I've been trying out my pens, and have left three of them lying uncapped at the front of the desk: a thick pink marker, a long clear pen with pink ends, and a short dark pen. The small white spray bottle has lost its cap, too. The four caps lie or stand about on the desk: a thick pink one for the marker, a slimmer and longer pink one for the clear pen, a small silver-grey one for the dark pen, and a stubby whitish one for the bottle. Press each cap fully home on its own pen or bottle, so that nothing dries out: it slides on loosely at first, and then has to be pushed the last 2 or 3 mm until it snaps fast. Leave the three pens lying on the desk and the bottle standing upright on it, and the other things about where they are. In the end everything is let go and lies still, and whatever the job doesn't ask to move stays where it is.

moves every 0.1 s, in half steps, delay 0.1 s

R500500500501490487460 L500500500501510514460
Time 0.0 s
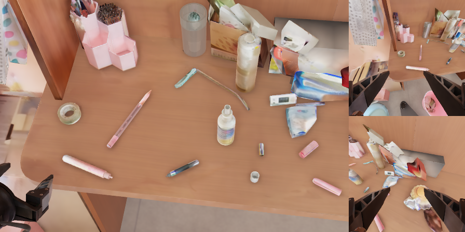C556 R578687365481558579597500523080e556682253 L426685346525558578595501469080e433674226

R500500498500478475460 L502500501504520526460
R501504496501466461467 L509504504506534542465
R503506495503456452486 L513508509506544552484
R502508489504450448495 L518510514506550558494
R503508489503448444500 L521512518506552560500
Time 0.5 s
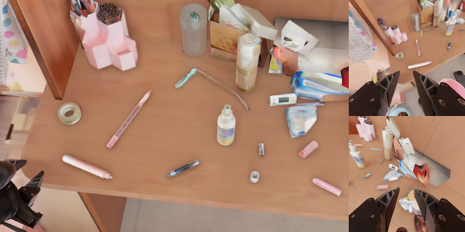C556 R576687365477562574578467552033e568679250 L428685349525563574573539443032e419669227

R501508485503446446500 L528512522508554558500
R501508485506444447500e587460477 L529514526507556556500
R499510486506444449500e585456477 L530512532509558555500
R500512484506444447500 L531512536509558555500
R498510484508442449500 L534512537509558553500
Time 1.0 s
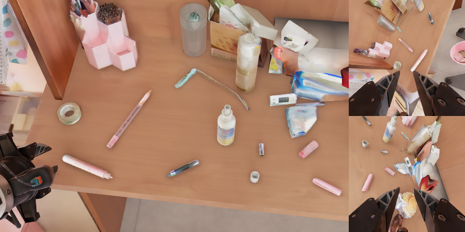C556 R574688362472569566527439575033e585672246 L434688355526569567515566426031e400659236

R496510482509440453500 L537510541511558553500
R496512482510440454500 L537512543510560551500
R496512482512440454500e554450495 L537512543510562551500
R493512481512438456500e550450496 L536510547512562549500
R495512481510438456500 L538510546509562547500
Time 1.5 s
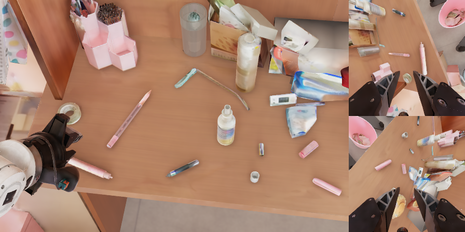C556 R570691357467576556451435559033e598661244 L445692366527577558439560448031e390650259

R496512482511438460500 L536508549511562547500
R494508483513436462500 L539506550512564542500
R492510483514436464500 L541510550510564541500
R490510484514434466500e540444511 L539512550510564541500
R488510486517434469500e563400516 L540512546511566538500
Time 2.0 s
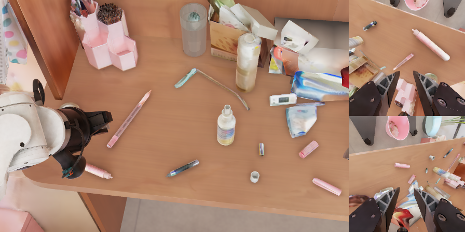C556 R566694353462580545412454507033e606651246 L455696377526583549404528503031e394649278

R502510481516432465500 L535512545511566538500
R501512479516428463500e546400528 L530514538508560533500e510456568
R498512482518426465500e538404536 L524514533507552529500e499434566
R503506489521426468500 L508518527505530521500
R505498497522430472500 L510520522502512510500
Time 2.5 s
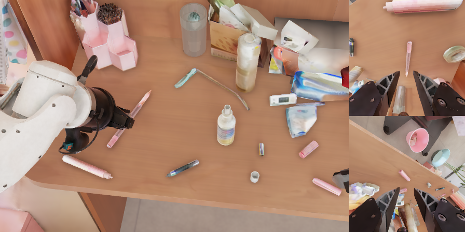C556 R562699346458585532419481444033e616633252 L462700386526586543413501550031e398643292

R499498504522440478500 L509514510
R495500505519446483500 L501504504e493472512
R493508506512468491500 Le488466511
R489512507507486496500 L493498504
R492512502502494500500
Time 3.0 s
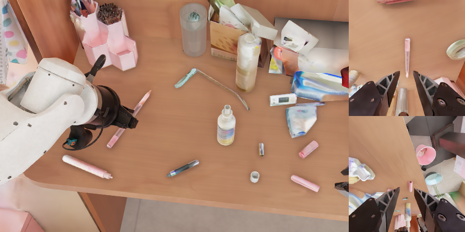C556 R561702346459587527446500416033e616630256 L463702387526587543414500552031e399639296

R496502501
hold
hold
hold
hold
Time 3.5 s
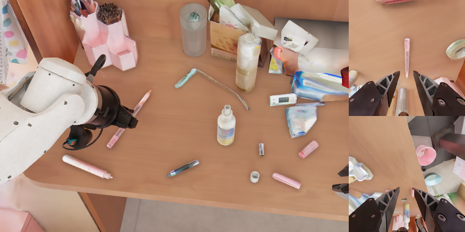C556 R561702346458587526446500416033e616631257 L463702387526587543414500552031e399639296

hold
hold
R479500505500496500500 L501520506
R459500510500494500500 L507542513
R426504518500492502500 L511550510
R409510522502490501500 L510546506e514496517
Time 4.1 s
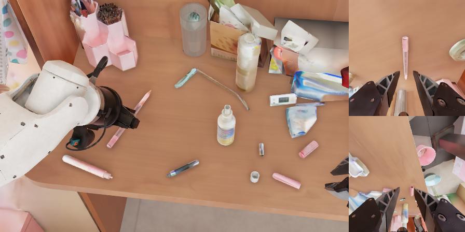C556 R556703347458587525448500414033e614634259 L464706389525586544414499551031e400639297

R409526524503490503500 L505532505e508488515
R425540522501494504500 L503516503
R454538515 L505506503500502498469
R473528508e490508519 L504502499500502498469
R489516505502500500467e499494513 L500500502500500500483
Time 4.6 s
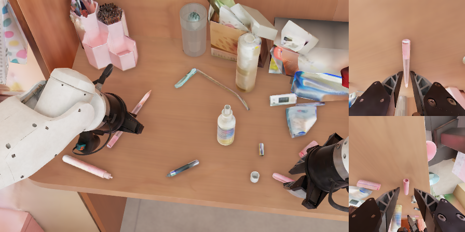C556 R539712351455587523453499412033e608645268 L465712390526587543414500552010e402638300

R499506504502500500467 L502500500500500500491e498484509
R503502503500500500482 L502500500500500500491e498484509
R502504500500500498492 L498500500500500502491
R500502500500500498492
R500502498500500500492 L503502497
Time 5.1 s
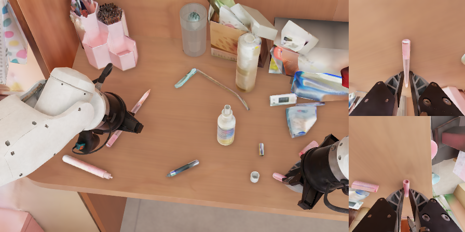C556 R539712352456587524453500412009e607645269 L464712390526587543414500552010e402637300

L503500497
hold
hold
hold
hold
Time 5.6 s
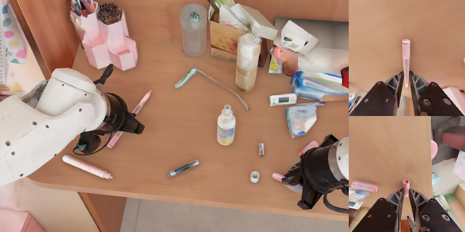C556 R539712352456586524453500412009e608644269 L465712390526587543414500552010e402637301

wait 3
R507488494 L502482500
R514472490 L505464497
R528454495495522512492 L524426488499496494491
R539446501489546523492 L540402478498492490491
R538458511484556528492 L564392468498490484491e488474501
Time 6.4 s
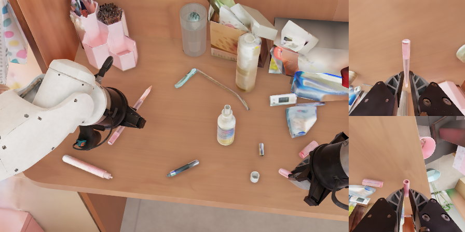C556 R542705352453584527443494418009e610642266 L467703388526587542413503549010e400635300

R527466520479558534492 L577398459497486480491e493472506
R509468537478558538492e493518489 L585410451495486481491
R496472550477556541492e482530504 L592420445495484481491
R488466569479552540492 L601432441495484479491
R476462580482552543492 L608444437492486477491
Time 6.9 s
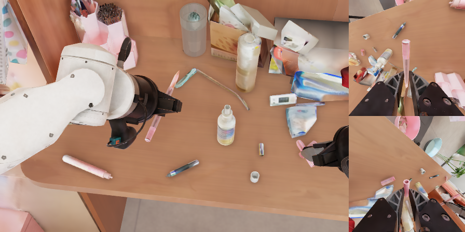C556 R548694363445573541417456467009e607648262 L490679374535583542408523532010e402632303

R456468581479548548492e447556544 L612462436490484478491
R446468585479544548492e456532556 L616472433490484476491
R453466585483536539492 L617496431488484474491
R450466576486530536492 L616516433486482475491
R454474550493518522492e479502540 L598540446486484477491e562566502
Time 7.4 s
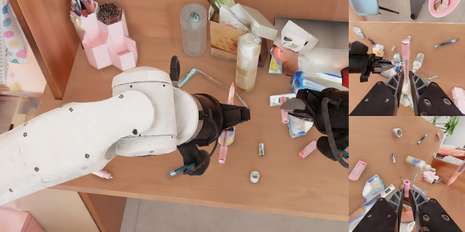C556 R538689382438560551435425509009e597658271 L518674359546578542412545512010e413638308

R462480530498506509492e495490530 L582554456487488479491e553568489
R485484516 L551552480491492488491
R498488511 L528542497
R497494505 L511522503
R497494505e507492502 L504508499
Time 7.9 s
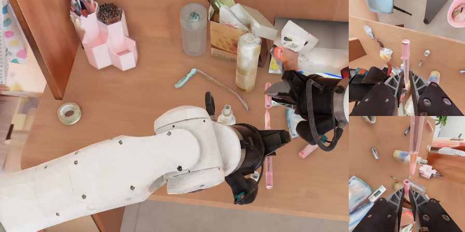C556 R534687386437558551438423512009e595658276 L530683354550576541416554504010e422648308

R499494504e507492502
R505492505
R500494502
hold
hold
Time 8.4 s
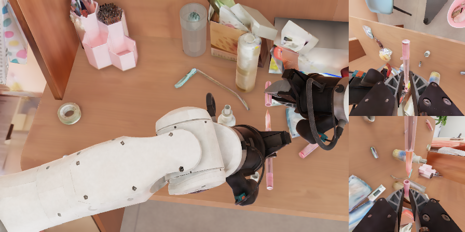C556 R533687386437558552438422511009e595657276 L530684354550576541416554504010e422648308

hold
hold
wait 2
R500500498498498500492
R498502499494494501492
R501502496
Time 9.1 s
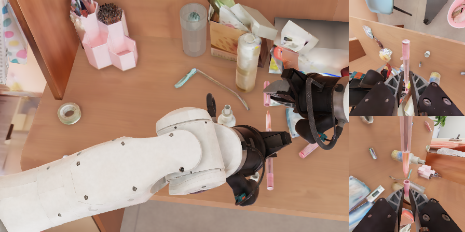C556 R533687386436559549438422511009e596656276 L530684354550576541416554504010e422648308

R498498492e516484498
R498498482e522482489
R503498479
R502500473
R498502466
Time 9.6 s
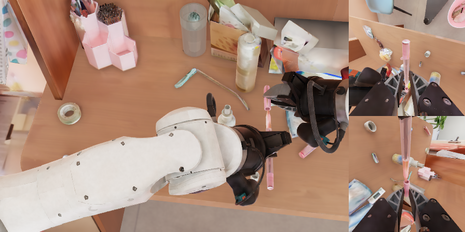C556 R533686382435559549438422512009e599654274 L531684354551576541416554504010e422648308

R497500462
R496500460
R495500462e524482472
R495500462e523482474
R499506461496500501492
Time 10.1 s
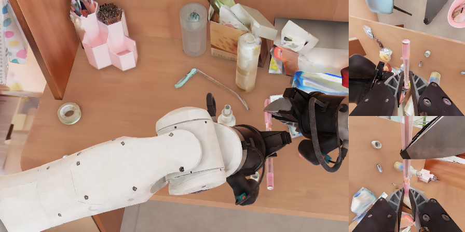C556 R532686374436559549438422512009e603652268 L531684354551576541416554504010e422648308

R499514461494500501492
R497516464494498499492
R494516466492496500492 L496498509
R492514473494496501492 L493496514
R489510480496494501492 L493494520
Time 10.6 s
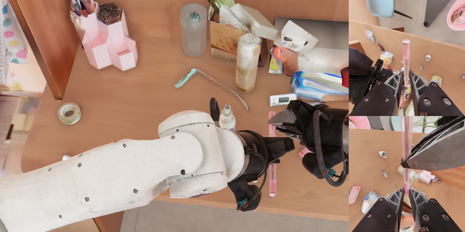C556 R534687369437560549439423515009e606649264 L532685351552577538416554505010e422649307

R487510480496494501492 L491494523504496501491
R488510482496494501492 L491494523504496501491
R486510483496494501492 L491494523504494501491
R486508483496494501492 L491492523504494499491
R486508483496494501492 L491492523504494499491
R486508483496494501492 L489492523504494499491
R484498494500494502492 L489492513504494501491
R482486502504494501492 L488492503504494501491
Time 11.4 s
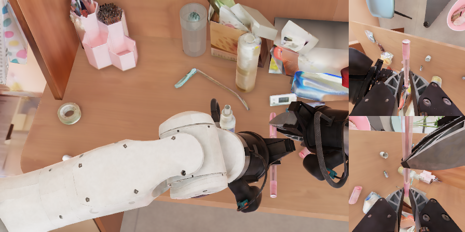C556 R533687369436560549438423514009e606649264 L532685351551577538416554505010e422649307

R484490504 L490494502
R491496504 L494498499
R496498501
R498498500
hold
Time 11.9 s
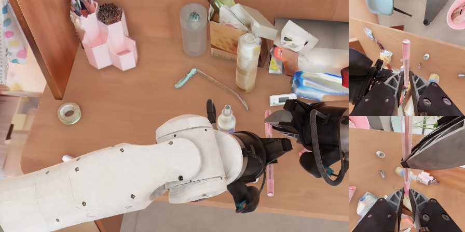C556 R532685369435559548438422512009e606650265 L530684351550576541416553504010e422649307

hold
R498500500500500502520
R498500500500500502520
R500502500500500500515
hold
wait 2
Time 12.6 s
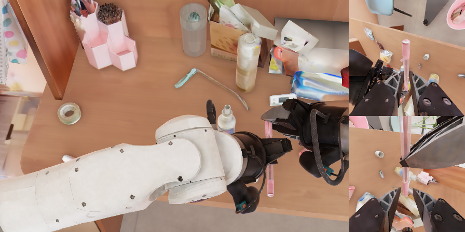C556 R531685369435558549439422512028e606649265 L530684351550576541416554504010e422649307

hold
R516494498
R530486495
R562494491505504476500 L493482506506510507491
R581504485507504453500 L486464512510520514491
R555520481507502437500 L465444533517530521491
R526534481507500428500 L444436550521534526491
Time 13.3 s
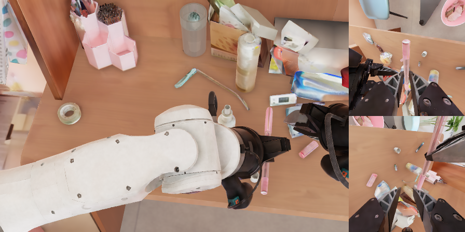C556 R544686367451570551423438511028e609645263 L528680351549579538413547516010e420645309

R471538482504494431500 L423454572521534526491
R442538489501494434500 L412476579521536526491
R414530500498492449500 L404512581518532524491
R405524508498492459500 L409536575516530523491
R427520511499496480500 L415566564511528522491
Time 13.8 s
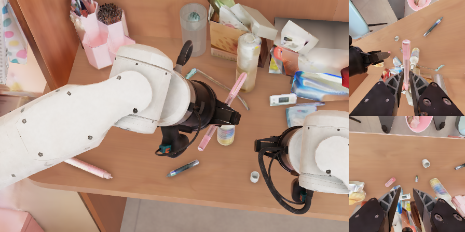C556 R538700363504587549400499510028e598653277 L506677370542583536418518555010e410633309

R445516511 L421580558511526518491
R481508509e496490519 L433600545506524517491
R492502502e508480517 L439610537506522517491e498478507
R506492507 L455610527503516514491e505478513
R505496505 L460602524503510512491
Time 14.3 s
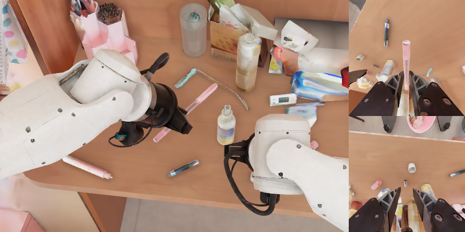C556 R530702364504587549400500508028e591655285 L490701381539586534431502572010e407632307

L482572512501504506491
Re511480510 L490548502
Re513476513 L500526500500500500518
R506494507 L500516498500500500518
L501508498500502500513e501488506
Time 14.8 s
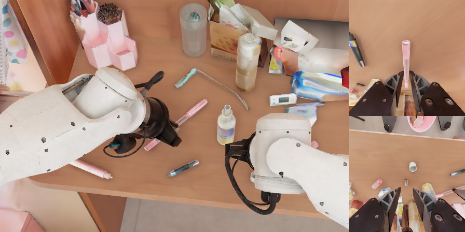C556 R531702364504587550400500508028e592653286 L488712383537586535432500573025e409633308

Le502488508
R497502497
hold
hold
hold
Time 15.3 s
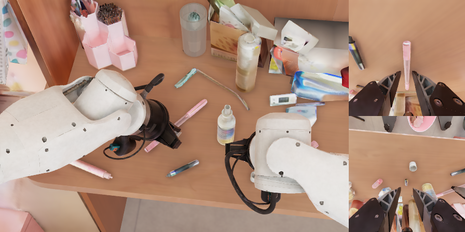C556 R531702364504587550400500508028e592653286 L488712383537586534432500574026e409632309

hold
hold
L498486499
L497474495
L498454476497506505500
L502440456494514510500
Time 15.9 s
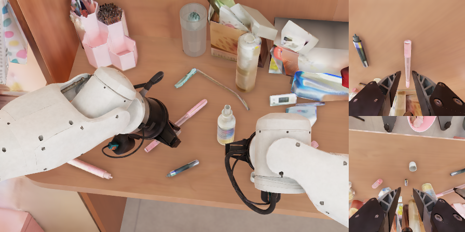C556 R530702364504587550400500508028e592653286 L487708380536588532434500575026e408629309

L516440439495524512500
L525452424493530514500e497442511
L529478425491530514500e509442520
L526492436491528514500
L517510461494518508500
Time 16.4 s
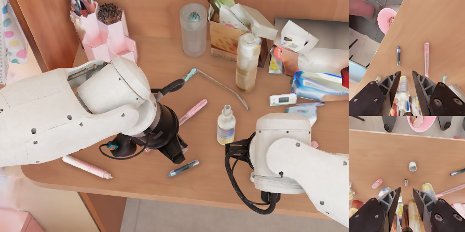C556 R530702364504587549400500508028e592653286 L492699364532593518452499587026e407619310

L512520483499508502500
L503516495e511482510
L501508496e508480508
L495498503
hold
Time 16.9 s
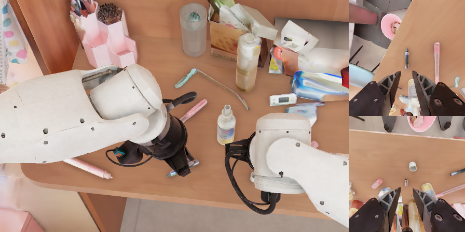C556 R530702364504587549400500508028e592653286 L495702361531594515457500590026e410617313

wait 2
R502522508 L504522501
R501542514 L507544504
R503552512 L507554502
R498546509 L506548501e524502515
R499532506 L506534499e522490513
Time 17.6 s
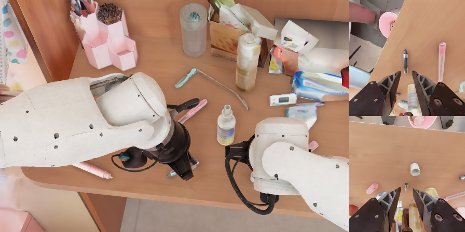C556 R531710367504587550400500508028e591654286 L497710361532594515457500590026e412618314

R499520502 L499520502
R499510502500498500472e501492506 L499508504500500502474
R498506500500498500472e504490507 L500502500500500500474
R505498503501500498486 L500500500500500500487
R505498503500502498492 L500502500500500500492e505490503
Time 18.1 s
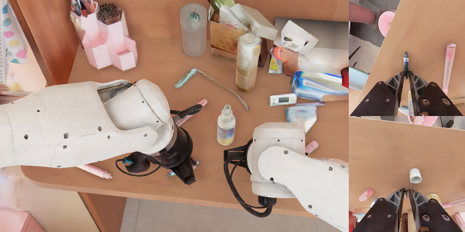C556 R530713367503587550400499507009e591654287 L497713362531594515457500590009e415617316

R502500501500500500492 L500502500500500500492e505490503
R500500502500500500492 L500500500500500502492
L500500500
hold
hold
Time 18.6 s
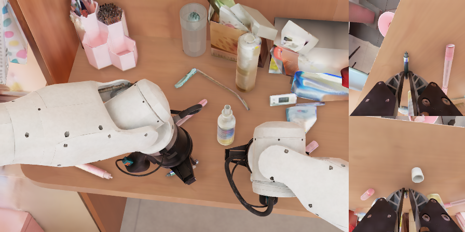C556 R531713368504587550400500508009e591653287 L496713362530594515457499590009e415616316

hold
hold
hold
R497486497 L499484502
R494472493 L497466505500498498492
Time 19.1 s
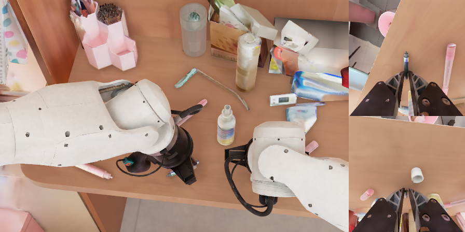C556 R531713367504587549400500508009e591653287 L497712362530594515457500590009e415616316

R471448482500498516492 L495446524493470487492
R456432471499498531492 L495436540484446477492
R445428468497498538492 L491440549479436472492e474496486
R436434464493498541492 L488444554476434471492e481492488
R428436468492498543492 L484444561476434471492
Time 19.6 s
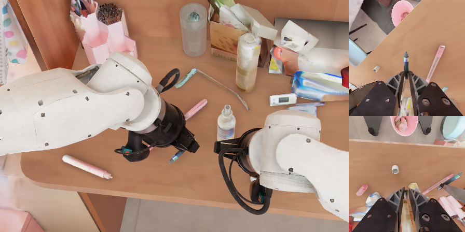C556 R520698361483587547403477507009e594651285 L496700368540591515428521566009e410615313

R426438473490498544492 L486446563475434471492
R424438481488498544492e497498505 L485452557470436470492
R418438485486496545492e490504509 L486454553468436469492
R428446501487496542492 L486462543469442473492
R437456513487496540492 L489468531472452476492
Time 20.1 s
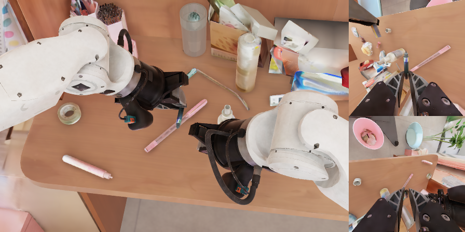C556 R497680356445575535422438509009e593652285 L493686383554582519417555500009e407615311

R462478520491498523492 L493476514482470484492
R479492526496500509492 L494482499492484492492
R487494515 L499488494497492497492
R495496505 L500494500
L500494502e500510498
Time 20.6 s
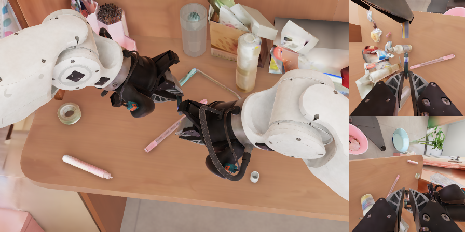C556 R492677360436570532429431512009e590653288 L492683383557579520423561482009e405615310

L499494502
hold
hold
hold
hold
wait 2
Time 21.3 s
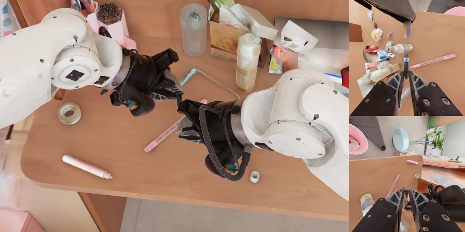C556 R492677360436570532429431512009e590653288 L492682384558579521423561482009e405616310

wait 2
R500500502
R503500503
R502502508
R500502510
R498502517
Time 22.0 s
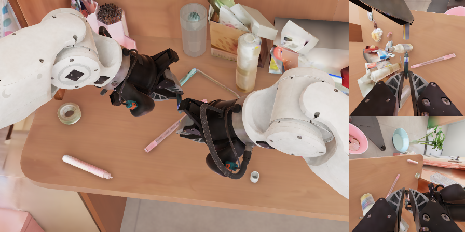C556 R492678361436571532429431512009e589653289 L492682384558579521423561482009e405616310

R496504519
R497506530
R497508540
R497504540502500500492
R498500535504500499492
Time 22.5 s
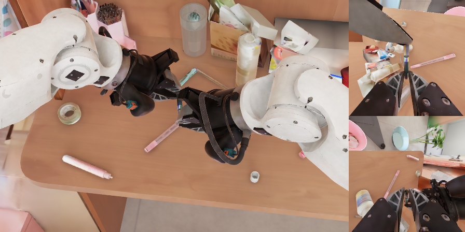C556 R492679368436570531429430511009e587653292 L491682384557579521423561482009e405616310

R502498533506502499492 L505500497
R508498533506504499492 L510500491
R510498526504504499492 L513500485498506499492
R511496522 L516502482495506497492
R513498520501506498492 L516502482495506497492
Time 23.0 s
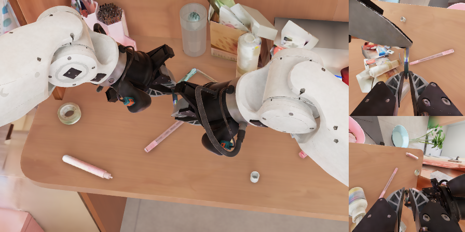C556 R490679370435569531429430508009e585653293 L489682386556579524423561481009e405616309

R512498518501506498492 L518502479496506499492
R514498517502506500492 L518504479498506499492
R514498517502506500492 L518502479497506497492
R514498517502506500492 L518504479495508497492
R514500517501506498492 L518504479496508499492
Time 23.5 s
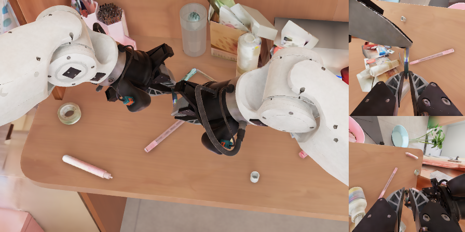C556 R490679371435569531429430508009e585653294 L489682387556579524423561481009e405616309

R514500517501506498492 L518504479496506499492
R514498517501506498492 L518504479496506499492
R514498517503506497492 L518504479497506497492
R512498518503506497492 L518504479497506497492
R512498518502506500492 L518504479496506499492
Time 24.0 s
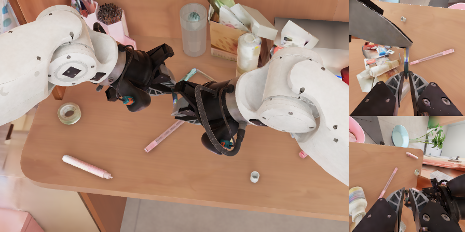C556 R490679371435569531429430508009e585653294 L489682387557579524423561481009e405616310

R512500518502506500492 L518504479496506499492
R514498517502506500492 L518504479496506499492
R514498517501506498492 L518504479495506497492
R514498517501506498492 L518504479495506497492
R513502509498506499492 L518506489497506497492
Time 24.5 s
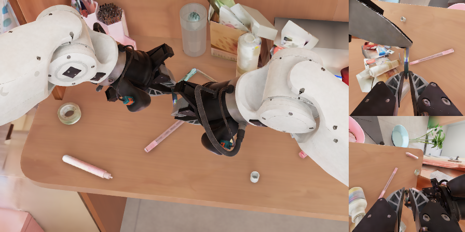C556 R490679371435569531429430508009e585653293 L489682387556579523423561481009e405616310

R510506500496506499492 L516508500498506499492
R508504498498504499492 L513508501498506499492
R505500497 L506504501
hold
hold
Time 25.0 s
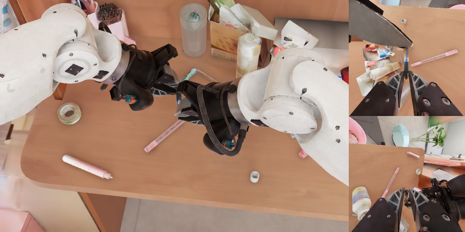C556 R492680370437571532429431511009e585653293 L492683387558579520423561483009e407616311

hold
hold
R498500499498500500517
R498500499498500500517
R498500500500500500513
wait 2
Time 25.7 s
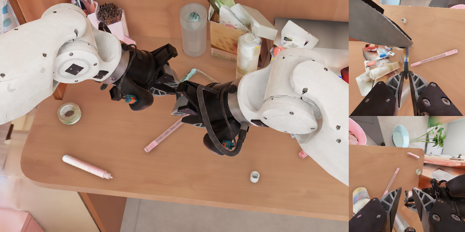C556 R492680370437571531429431512025e585652293 L491683387558579520423561482009e407616311

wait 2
R510492491 L492504500497490513492
R521484483 L482510500494482526492
R554486477493510487500 L460516497492476537492
R582496474486520477500 L432526498492470543492
R595506483484528469500 L411536497494468543492
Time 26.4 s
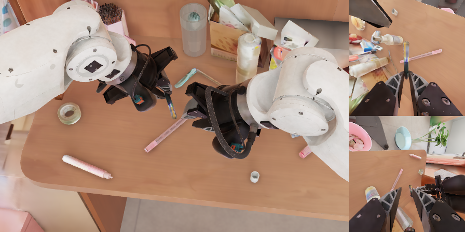C556 R501678365445577531425438521025e589650292 L481688387531592524415538464009e409614313

R602520490483532463500 L403542497496468542492
R597528493485532463510 L398552496498468542492e505518503
R596532497485534464510 L403556497502470541492e509526504
R595538500487534464505e515460513 L418568493501472537492
R596542504489534464500e514456517 L426574493500474535492
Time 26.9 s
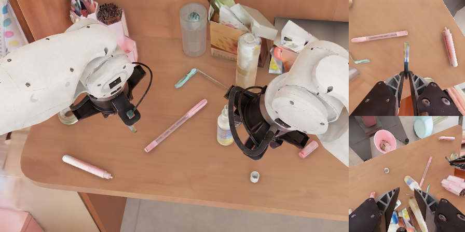C556 R523686363479593529420467550034e593645293 L458700386491596527420509441009e411615314

R601538511493536461500 L455562494501484520492
R595540510495536460500 L481546496499496506492
R580540509495532464500 L494526499500500500518
R572528516500530467500 L498514499498500500518
R543522514502516481500 L500506500500500500513
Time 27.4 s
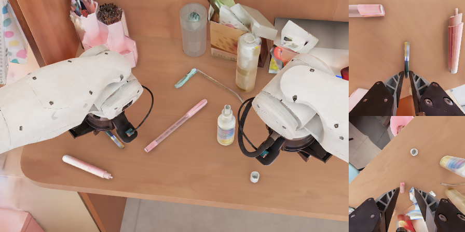C556 R548700363523595521436499577034e594633299 L449712386477594525425500434024e415620315

R522518513502504493500
R512512505e501480506
R505508497e501478506
R506492507
R503496503
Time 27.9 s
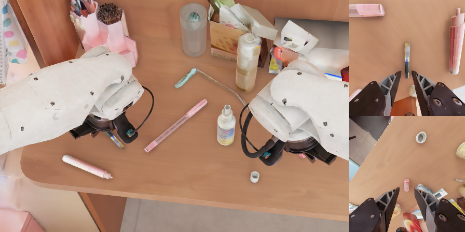C556 R551702365526594522437500578034e593629301 L450712386477594526425500434025e415620315

hold
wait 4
L501486498
L501472494
L498450476500488498500
L497434455500476498500
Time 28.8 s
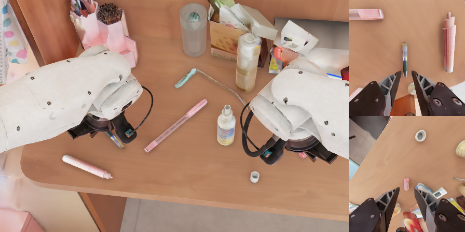C556 R551702365527594521438500578034e593628301 L449708382476594524428499431025e412618314

L492442434501468498500
L487454419501464498500
L483478422500464500510
L484490434502466500510
L488508458500480500505e490480494
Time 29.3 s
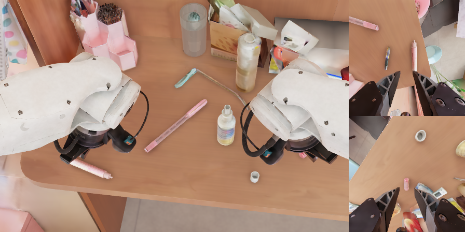C556 R551702365527594521438500578034e593628301 L445699366470594517452500413032e405614310

L489520480500492500500e500480502
L493510498
hold
L502496501
L502496501
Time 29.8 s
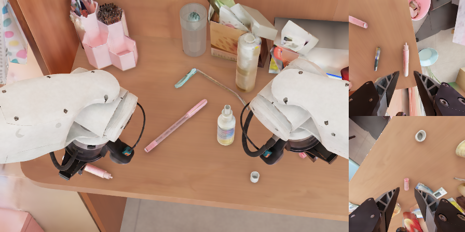C556 R551702365527594521437500578034e593628301 L443702361469594515458500409034e404612309

L502496501
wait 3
R503522503 L497522503
R506544507 L491544504
R509552504 L488552501
R507546502e492498508 L490548500
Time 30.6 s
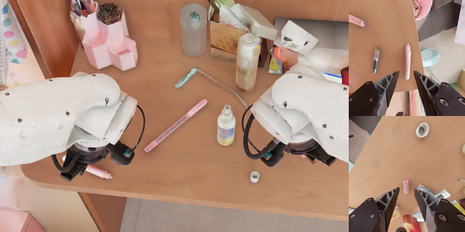C556 R552708366526594522438499578034e592630301 L442708362470594515458501409034e405614310

R504532501e492488510 L494534501
R504510507 L496522499e508500506
R498500509502500500466 L498510500498502500466e505492505
R499502502500500500466 L497502503500502502466
R498500500500500500480e496486507 L499500502500500500480
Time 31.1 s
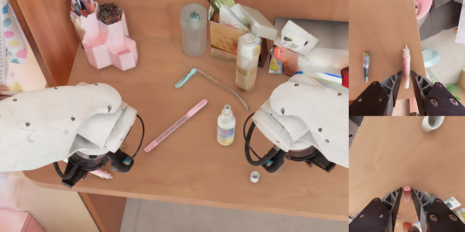C556 R553713366527594521438500578017e591629302 L442713362469594514457500410017e406616310

R498500500500500500487e498486507 L498500500500500500487
R500498502500500498487 L498500500500500500487
R500500500500500500487 L498500500500500500487
hold
hold
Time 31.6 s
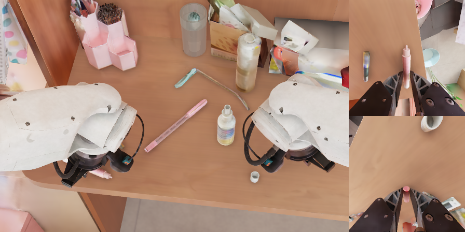C556 R553713366526594521438500578014e591628303 L442713363469594514457500410014e406616311

hold
hold
hold
hold
R496484499 L505486503
R489468498 L507472504
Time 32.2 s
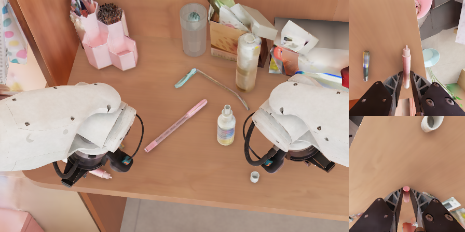C556 R553712366527594521438500578014e592627303 L441712363469594514457500410014e405615310

R460446495497484511490 L531454519503514485490
R434434489492468525490 L553444531505528468490
R419430487493460530490e520460491 L564442542507534459490
R412434484495460532490e517464494 L570446545509536459490
R407432483499460531490 L573450548513536460490
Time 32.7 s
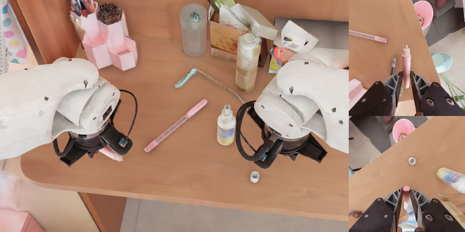C556 R535698361501598518420490559014e594621302 L455700370499598522438517423014e400612306

R403436482501460531490 L573452548513534460490
R401442481503460530490 L575456546515534459490
R399444481504460532490 L575458546517534461490
R398446479506458534490 L572462542520534462490
R397448482508458535490 L572462542522534462490e507532502
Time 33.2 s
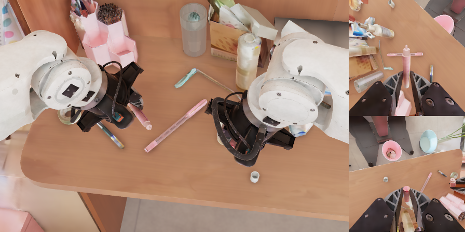C556 R511684357469594515410466529014e595619302 L473689381539587529429548449014e398613304

R408460485510462533490 L565470530522530464490e506536501
R420468492511468530490e489530505 L557476521521524466490
R447482502507480519490e483528508 L538486503512516481490
R465496508500490508490 L523490494504506491490
R481498509 L515492494
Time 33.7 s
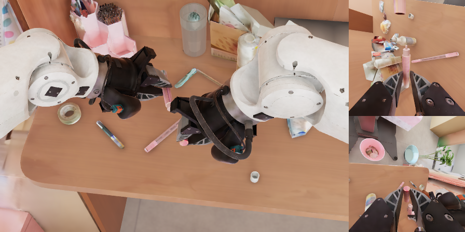C556 R492676355445583510417444501014e593623303 L487681387566569530436573474014e399619304

R490496502 L505498497
hold
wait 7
R501500504
R501500506496500501490
R500500510
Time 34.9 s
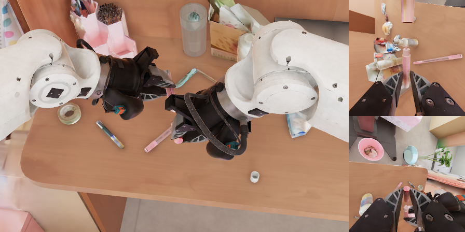C556 R491675356444582508418443501014e591623304 L488681386567568530437573475014e399619304

R499502515
R498504517
R497504521
R496506528
R493508532
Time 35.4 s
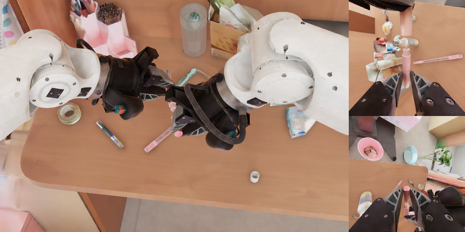C556 R490676360444582507418443501014e589623306 L488681386567568530437574475014e399619304

R494508534
R494508534
R494506536504500499490
R496502534
R500498533506502501490 L507500494
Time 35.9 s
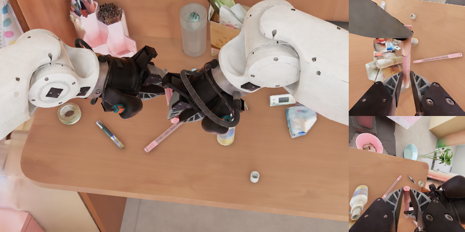C556 R489678369444582507418443500014e584624309 L487681387566568532437573474014e399619304

R502496534506502501490 L510500491
R505498528 L513500485
R508496523504506499490 L516500482498508499490
R511496520504506499490 L520500481498508499490
R511496520504506499490 L522500480498508499490
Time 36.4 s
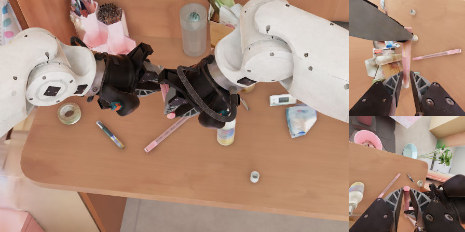C556 R487678370443582507418443497014e582624310 L485681389565568533437573474014e399619304

R511496522504506499490 L522500478498508499490
R511498520504506499490 L522502478498508499490
R511498520503506497490 L522502478498508499490
R513498520503506497490 L522502478498508499490
R513496520504506499490 L522502478498508499490
R513496520504506499490 L522502478498508499490
R513498520502506500490 L522502478498508499490
R511498520502506500490 L522502478498508499490
R511498520504506499490 L522502478498508499490
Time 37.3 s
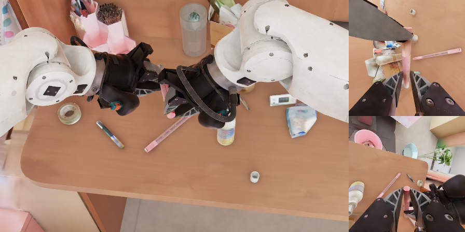C556 R487678370443582508418443497014e582624310 L485681389565568534437573474014e399619304

R511498520504506499490 L522502478498508499490
R513498520502506500490 L522502478497508497490
R513502509498508499490 L520504489497508497490
R510506500493508498490 L518508500496508499490
R510504500498506499490 L515506503498506499490
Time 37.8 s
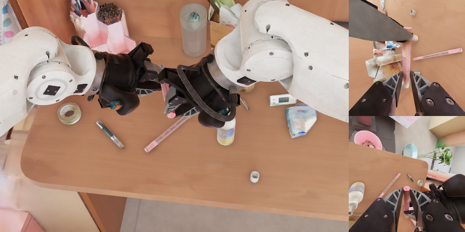C556 R488678370443582507418443499014e582624310 L486681389566568532437573475014e399619304

R506500499 L507502504
hold
hold
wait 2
R500500498500498500518
R498500499500498500518
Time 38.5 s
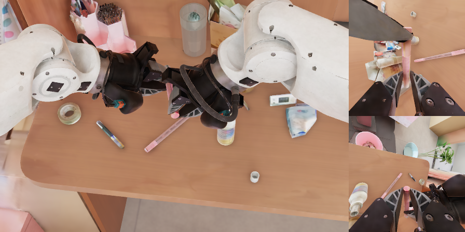C556 R489678370444582508417444501016e583624310 L488681389568567530437574476014e401620306

R498500500500500500513
hold
hold
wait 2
R511492493 L494506499495492514490
R521480487 L488510501492486527490
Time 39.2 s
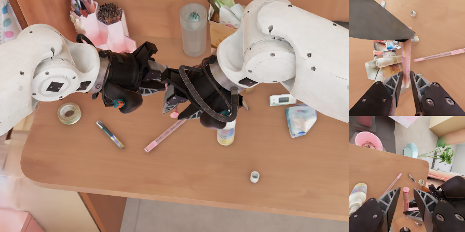C556 R489678370444582508417444501030e584624309 L487682390565569531436572474014e401619306

R548486470514504490500 L473512507489482540490
R570498456531508482500 L450524514487476550490
R581524443538506477500 L433534520490472552490
R586546440541508472500 L421544523490472552490
R582560437538508470506 L415554523490472554490
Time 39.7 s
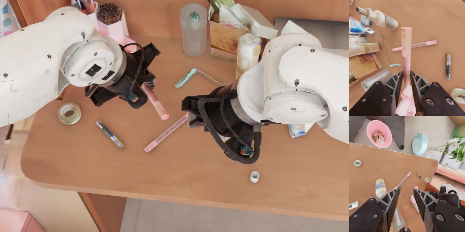C556 R504679360459585534409459492030e598623298 L471692393519593531420533449014e410616313

R576566439536508471506 L417558524492474551490e561520533
R572572441536508469500e532538445 L429566519495476547490e567536529
R568576440533508467500e520546454 L439578513494476543490
R555578446527508469500 L466564504495486524490
R545572456524508472500 L484544502499496506490
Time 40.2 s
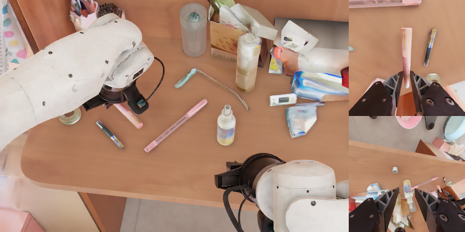C556 R523695349488574566401492491036e605630287 L455708397477594526426500433014e424620320

R523554478512504483500 L490524502500498500518
R508544490501500494500 L498514499498500500518
R505520503 L502506500500500500513
R502510500
hold
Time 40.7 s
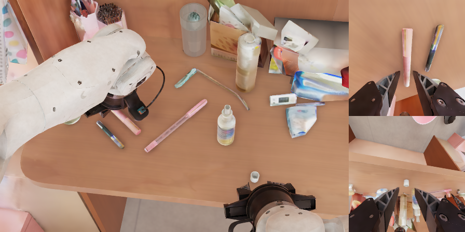C556 R526703347495571570400500492036e604635286 L454712397477594526426500433030e426622320

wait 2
R499518515 L501488498
R499534531 L503474495
R500536533 L506444484494492491500
R497532530 L512422472489484480500
R496522519 L512416466485474471500
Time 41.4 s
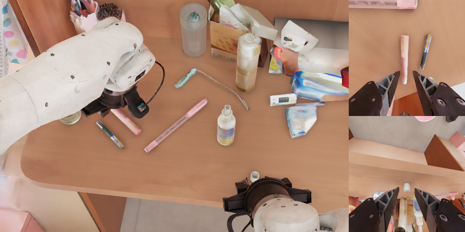C556 R526709352494571570400500492036e602637288 L455705394479596521429500430030e423620319

R498514511 L512426454479468466500
R499506504500500500464 L509442461478470466500
R500502502500500500464 L507456470478472470500
R498500500500500500479 L503474485483478479500
R500500500500500500486 L501488494488484486500e500482502
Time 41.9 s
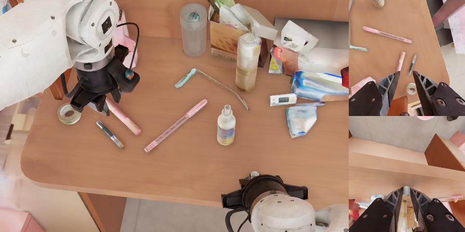C556 R526711354494571570400500492015e601638289 L458691383505600498451501413030e415615316

R500500500500500500486 L501496498494492493500e503482503
R502500500500500500486 L493494506
L499496504
hold
hold
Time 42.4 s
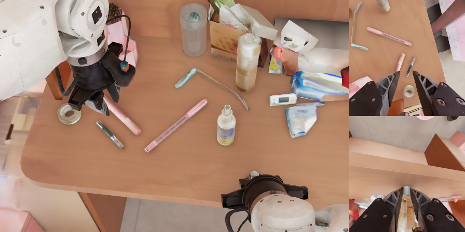C556 R526711354494571570400500492015e601638288 L458691383508600496454500411030e416613317

hold
R502482501498502507490
R504466501493506514490
R514464507483516533490
R518472506473522550490
R533478509466528555490
R537484510460532555490
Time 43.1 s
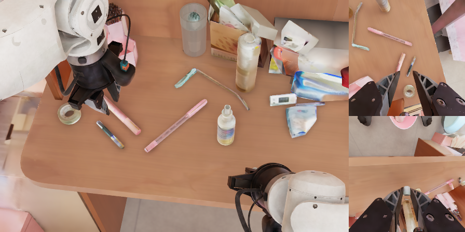C556 R526705353475579556407465509015e607632282 L458690383508600496454500411030e416613317

R540490513454534550490
R538494511452534547490
R536496512451534543490
R534498512448534539490
R532502513443534536490
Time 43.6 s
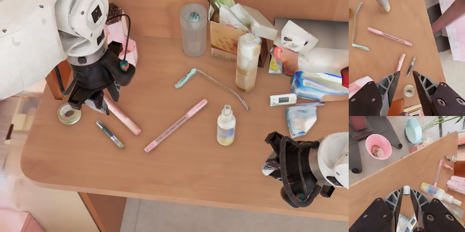C556 R533704354454584530434445552015e611628277 L458690383508600496454500411030e416613317

R528502514440534533490e483524523
R522506513439532527490e473532533
R515518505434530526490
R514524505431528523490
R513524511432526518490
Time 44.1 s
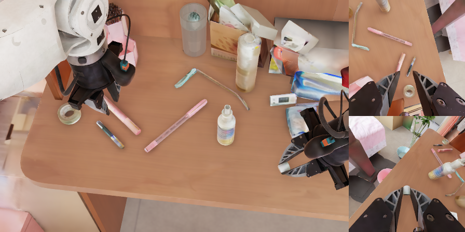C556 R541707354435576494471483594015e605634285 L458690383508600496454500411030e416613317

R503530512459516510490
R494534510484506504490
R492524502494500501518
R496514499498500500518
R496506499500498502514
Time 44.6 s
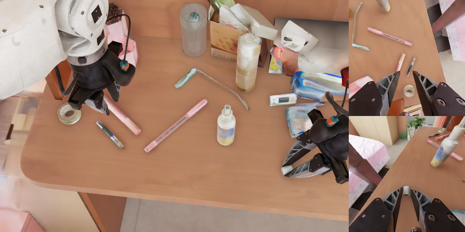C556 R542713356431571485479500598030e597638293 L458690383508600496454500411030e416613317

hold
hold
hold
hold
R500496500503500485500
R500494500507500468500
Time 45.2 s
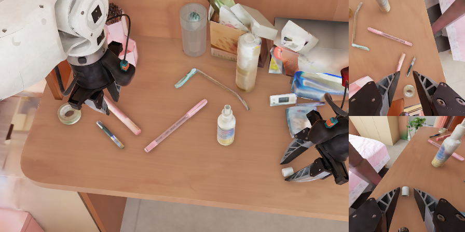C556 R542713356432572485479501598032e597638293 L458690383508600496454500411030e416613317

R502488500514498447500
R504486501517498434500
R502486501518498428500
R497488503519498425500
R486490503517494434500
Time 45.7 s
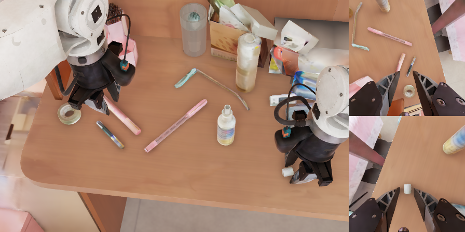C556 R545714355482598495482502598032e598631295 L458690383508600496454500411030e416613317

R481490505515494443500
R483492506511496460500
R481492507507494476500
R493494506503498489468
R495496503503498497468
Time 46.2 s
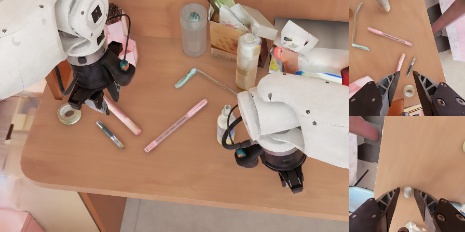C556 R543713355521598503480501598025e588626306 L458690383508600496454500411030e416613317

R500498502502500500482e498480507
R500498502500500500486e498482507
R501496504501500498486
R501498504502500500486
hold
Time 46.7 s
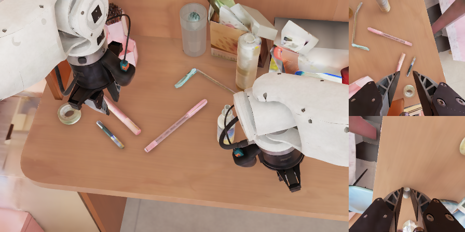C556 R543713355522597505480500598015e587624307 L458690383508600496454500411030e416613317

hold
hold
hold
hold
hold
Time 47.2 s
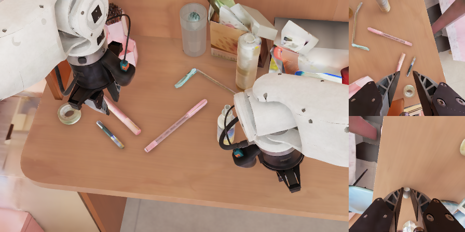C556 R543713355522598505480500598015e587624307 L458690383508600496454500411030e416613317

R497482503
R495466503
R479448517511508528490
R465440527521518555490
R474444527520524565490
R472454521516524568490
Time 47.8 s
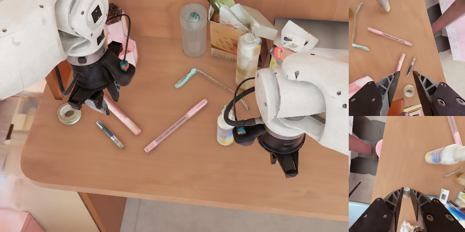C556 R535701360496599514488485598015e595624301 L458690383508600496454500411030e416613317

R469458524512524569490
R466464522509522570490
R464468523503518571490
R462472523501516572490
R464474529499516572490
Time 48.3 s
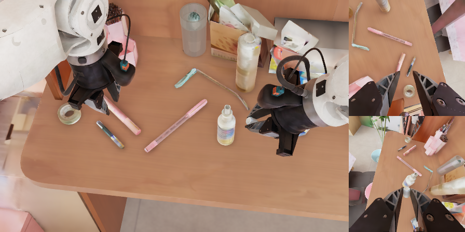C556 R522684370435569532522478595015e605635284 L458690383508600496454500411030e416613317

R461478526495512575490
R466488522494508567490e471568489
R469498518492504560490e460570495
R471512509493500541490
R479524505495500522490
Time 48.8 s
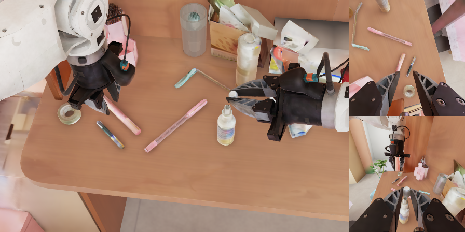C556 R514678376411528535535496593015e601646281 L458690383508600496454500411030e416613317

R486510503498500511490
R494506501
hold
hold
hold
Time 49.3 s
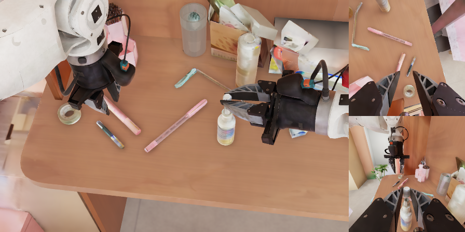C556 R512680377409522535535499594015e598650282 L458690383508600496454500411030e416613317

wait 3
R502504500
R504506499
R502510500
R500514498
R500520498
R500524498
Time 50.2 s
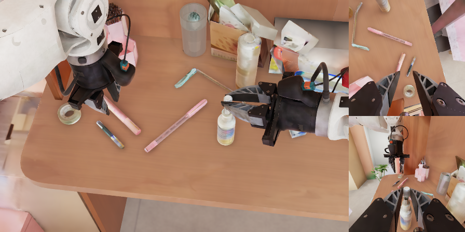C556 R513682377409521535535499594015e597651282 L458690383508600496454500411030e416613317

R498530499
R498534499
R501536496497500497490
R504538491495500495490
R506536490492500494490
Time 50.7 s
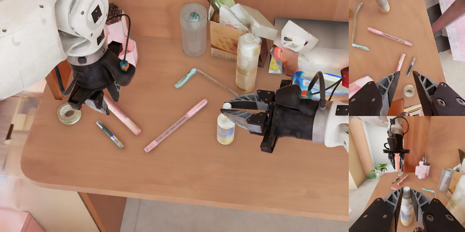C556 R513688377409522535535499594015e596652282 L458690383508600496454500411030e416613317

R506540490492500494490
R506538490492500494490
R505538488492500494490
R505538488492500494490
R505536488492500494490
R505536488492500494490
R505536488492500494490
R505536488494500493490
R505536488494500493490
R502518493497500497490
R500498498500500502490
R500494498
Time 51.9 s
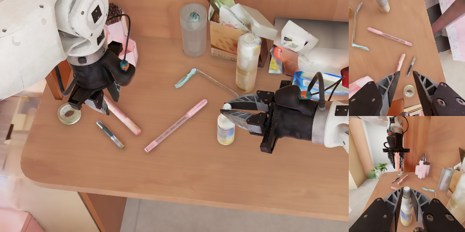C556 R512688377409521535535499594015e596652282 L458690383508600496454500411030e416613317

R501490498
R501492498
R502496501
hold
hold
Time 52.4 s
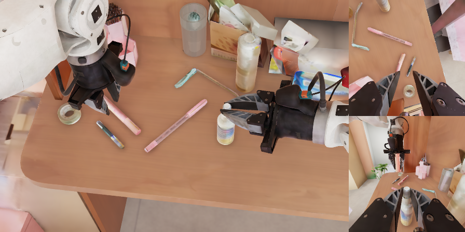C556 R513687376409521535535500594015e596652282 L458690383508600496454500411030e416613317

hold
hold
R500500500
R500504500
R500504500500500500518
R500504500500500500518
R498502499500500500514
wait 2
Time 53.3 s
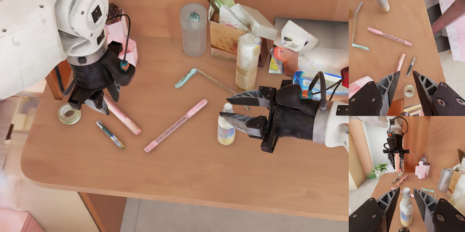C556 R513687377409521535536500593032e596652282 L458690383508600496454500411030e416613317

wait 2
R511492493
R520480491
R549468482
R569460471
R578464465
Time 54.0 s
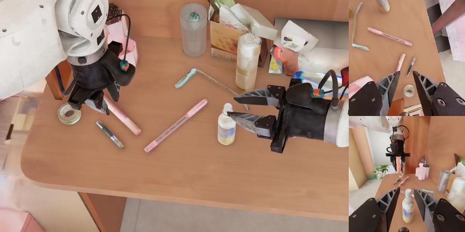C556 R520681373408520534535500594032e601649278 L458690383508600496454500411030e416613317

R573470462
R554482468
R538492479
R518496488
R507498496
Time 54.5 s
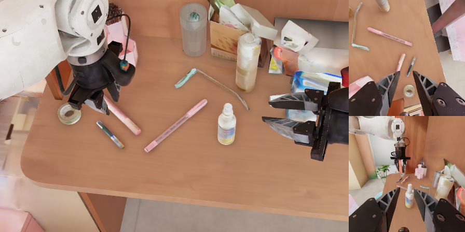C556 R530676366409521535535500594032e608642270 L458690383508600496454500411030e416613317

hold
hold
hold
hold
hold
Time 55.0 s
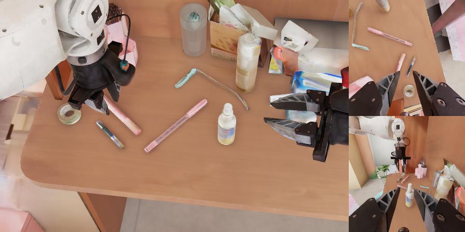C556 R531676366409521535535500593032e609642270 L458690383508600496454500411030e416613317

hold
hold
hold
hold
hold
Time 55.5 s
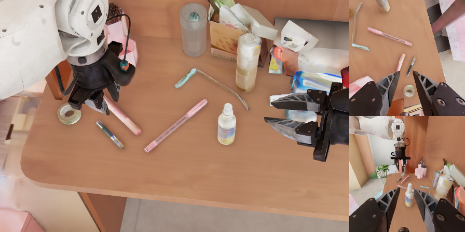C556 R531676366409521535536500593032e609642270 L458690383508600496454500411030e416613317

hold
hold
hold
hold
hold
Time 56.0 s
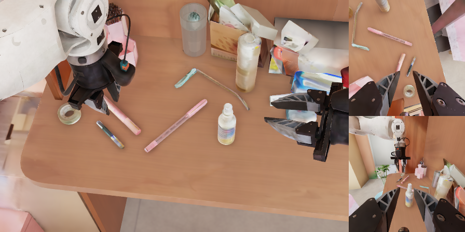C556 R531676366409521535536500593032e609642270 L458690383508600496454500411030e416613317

done
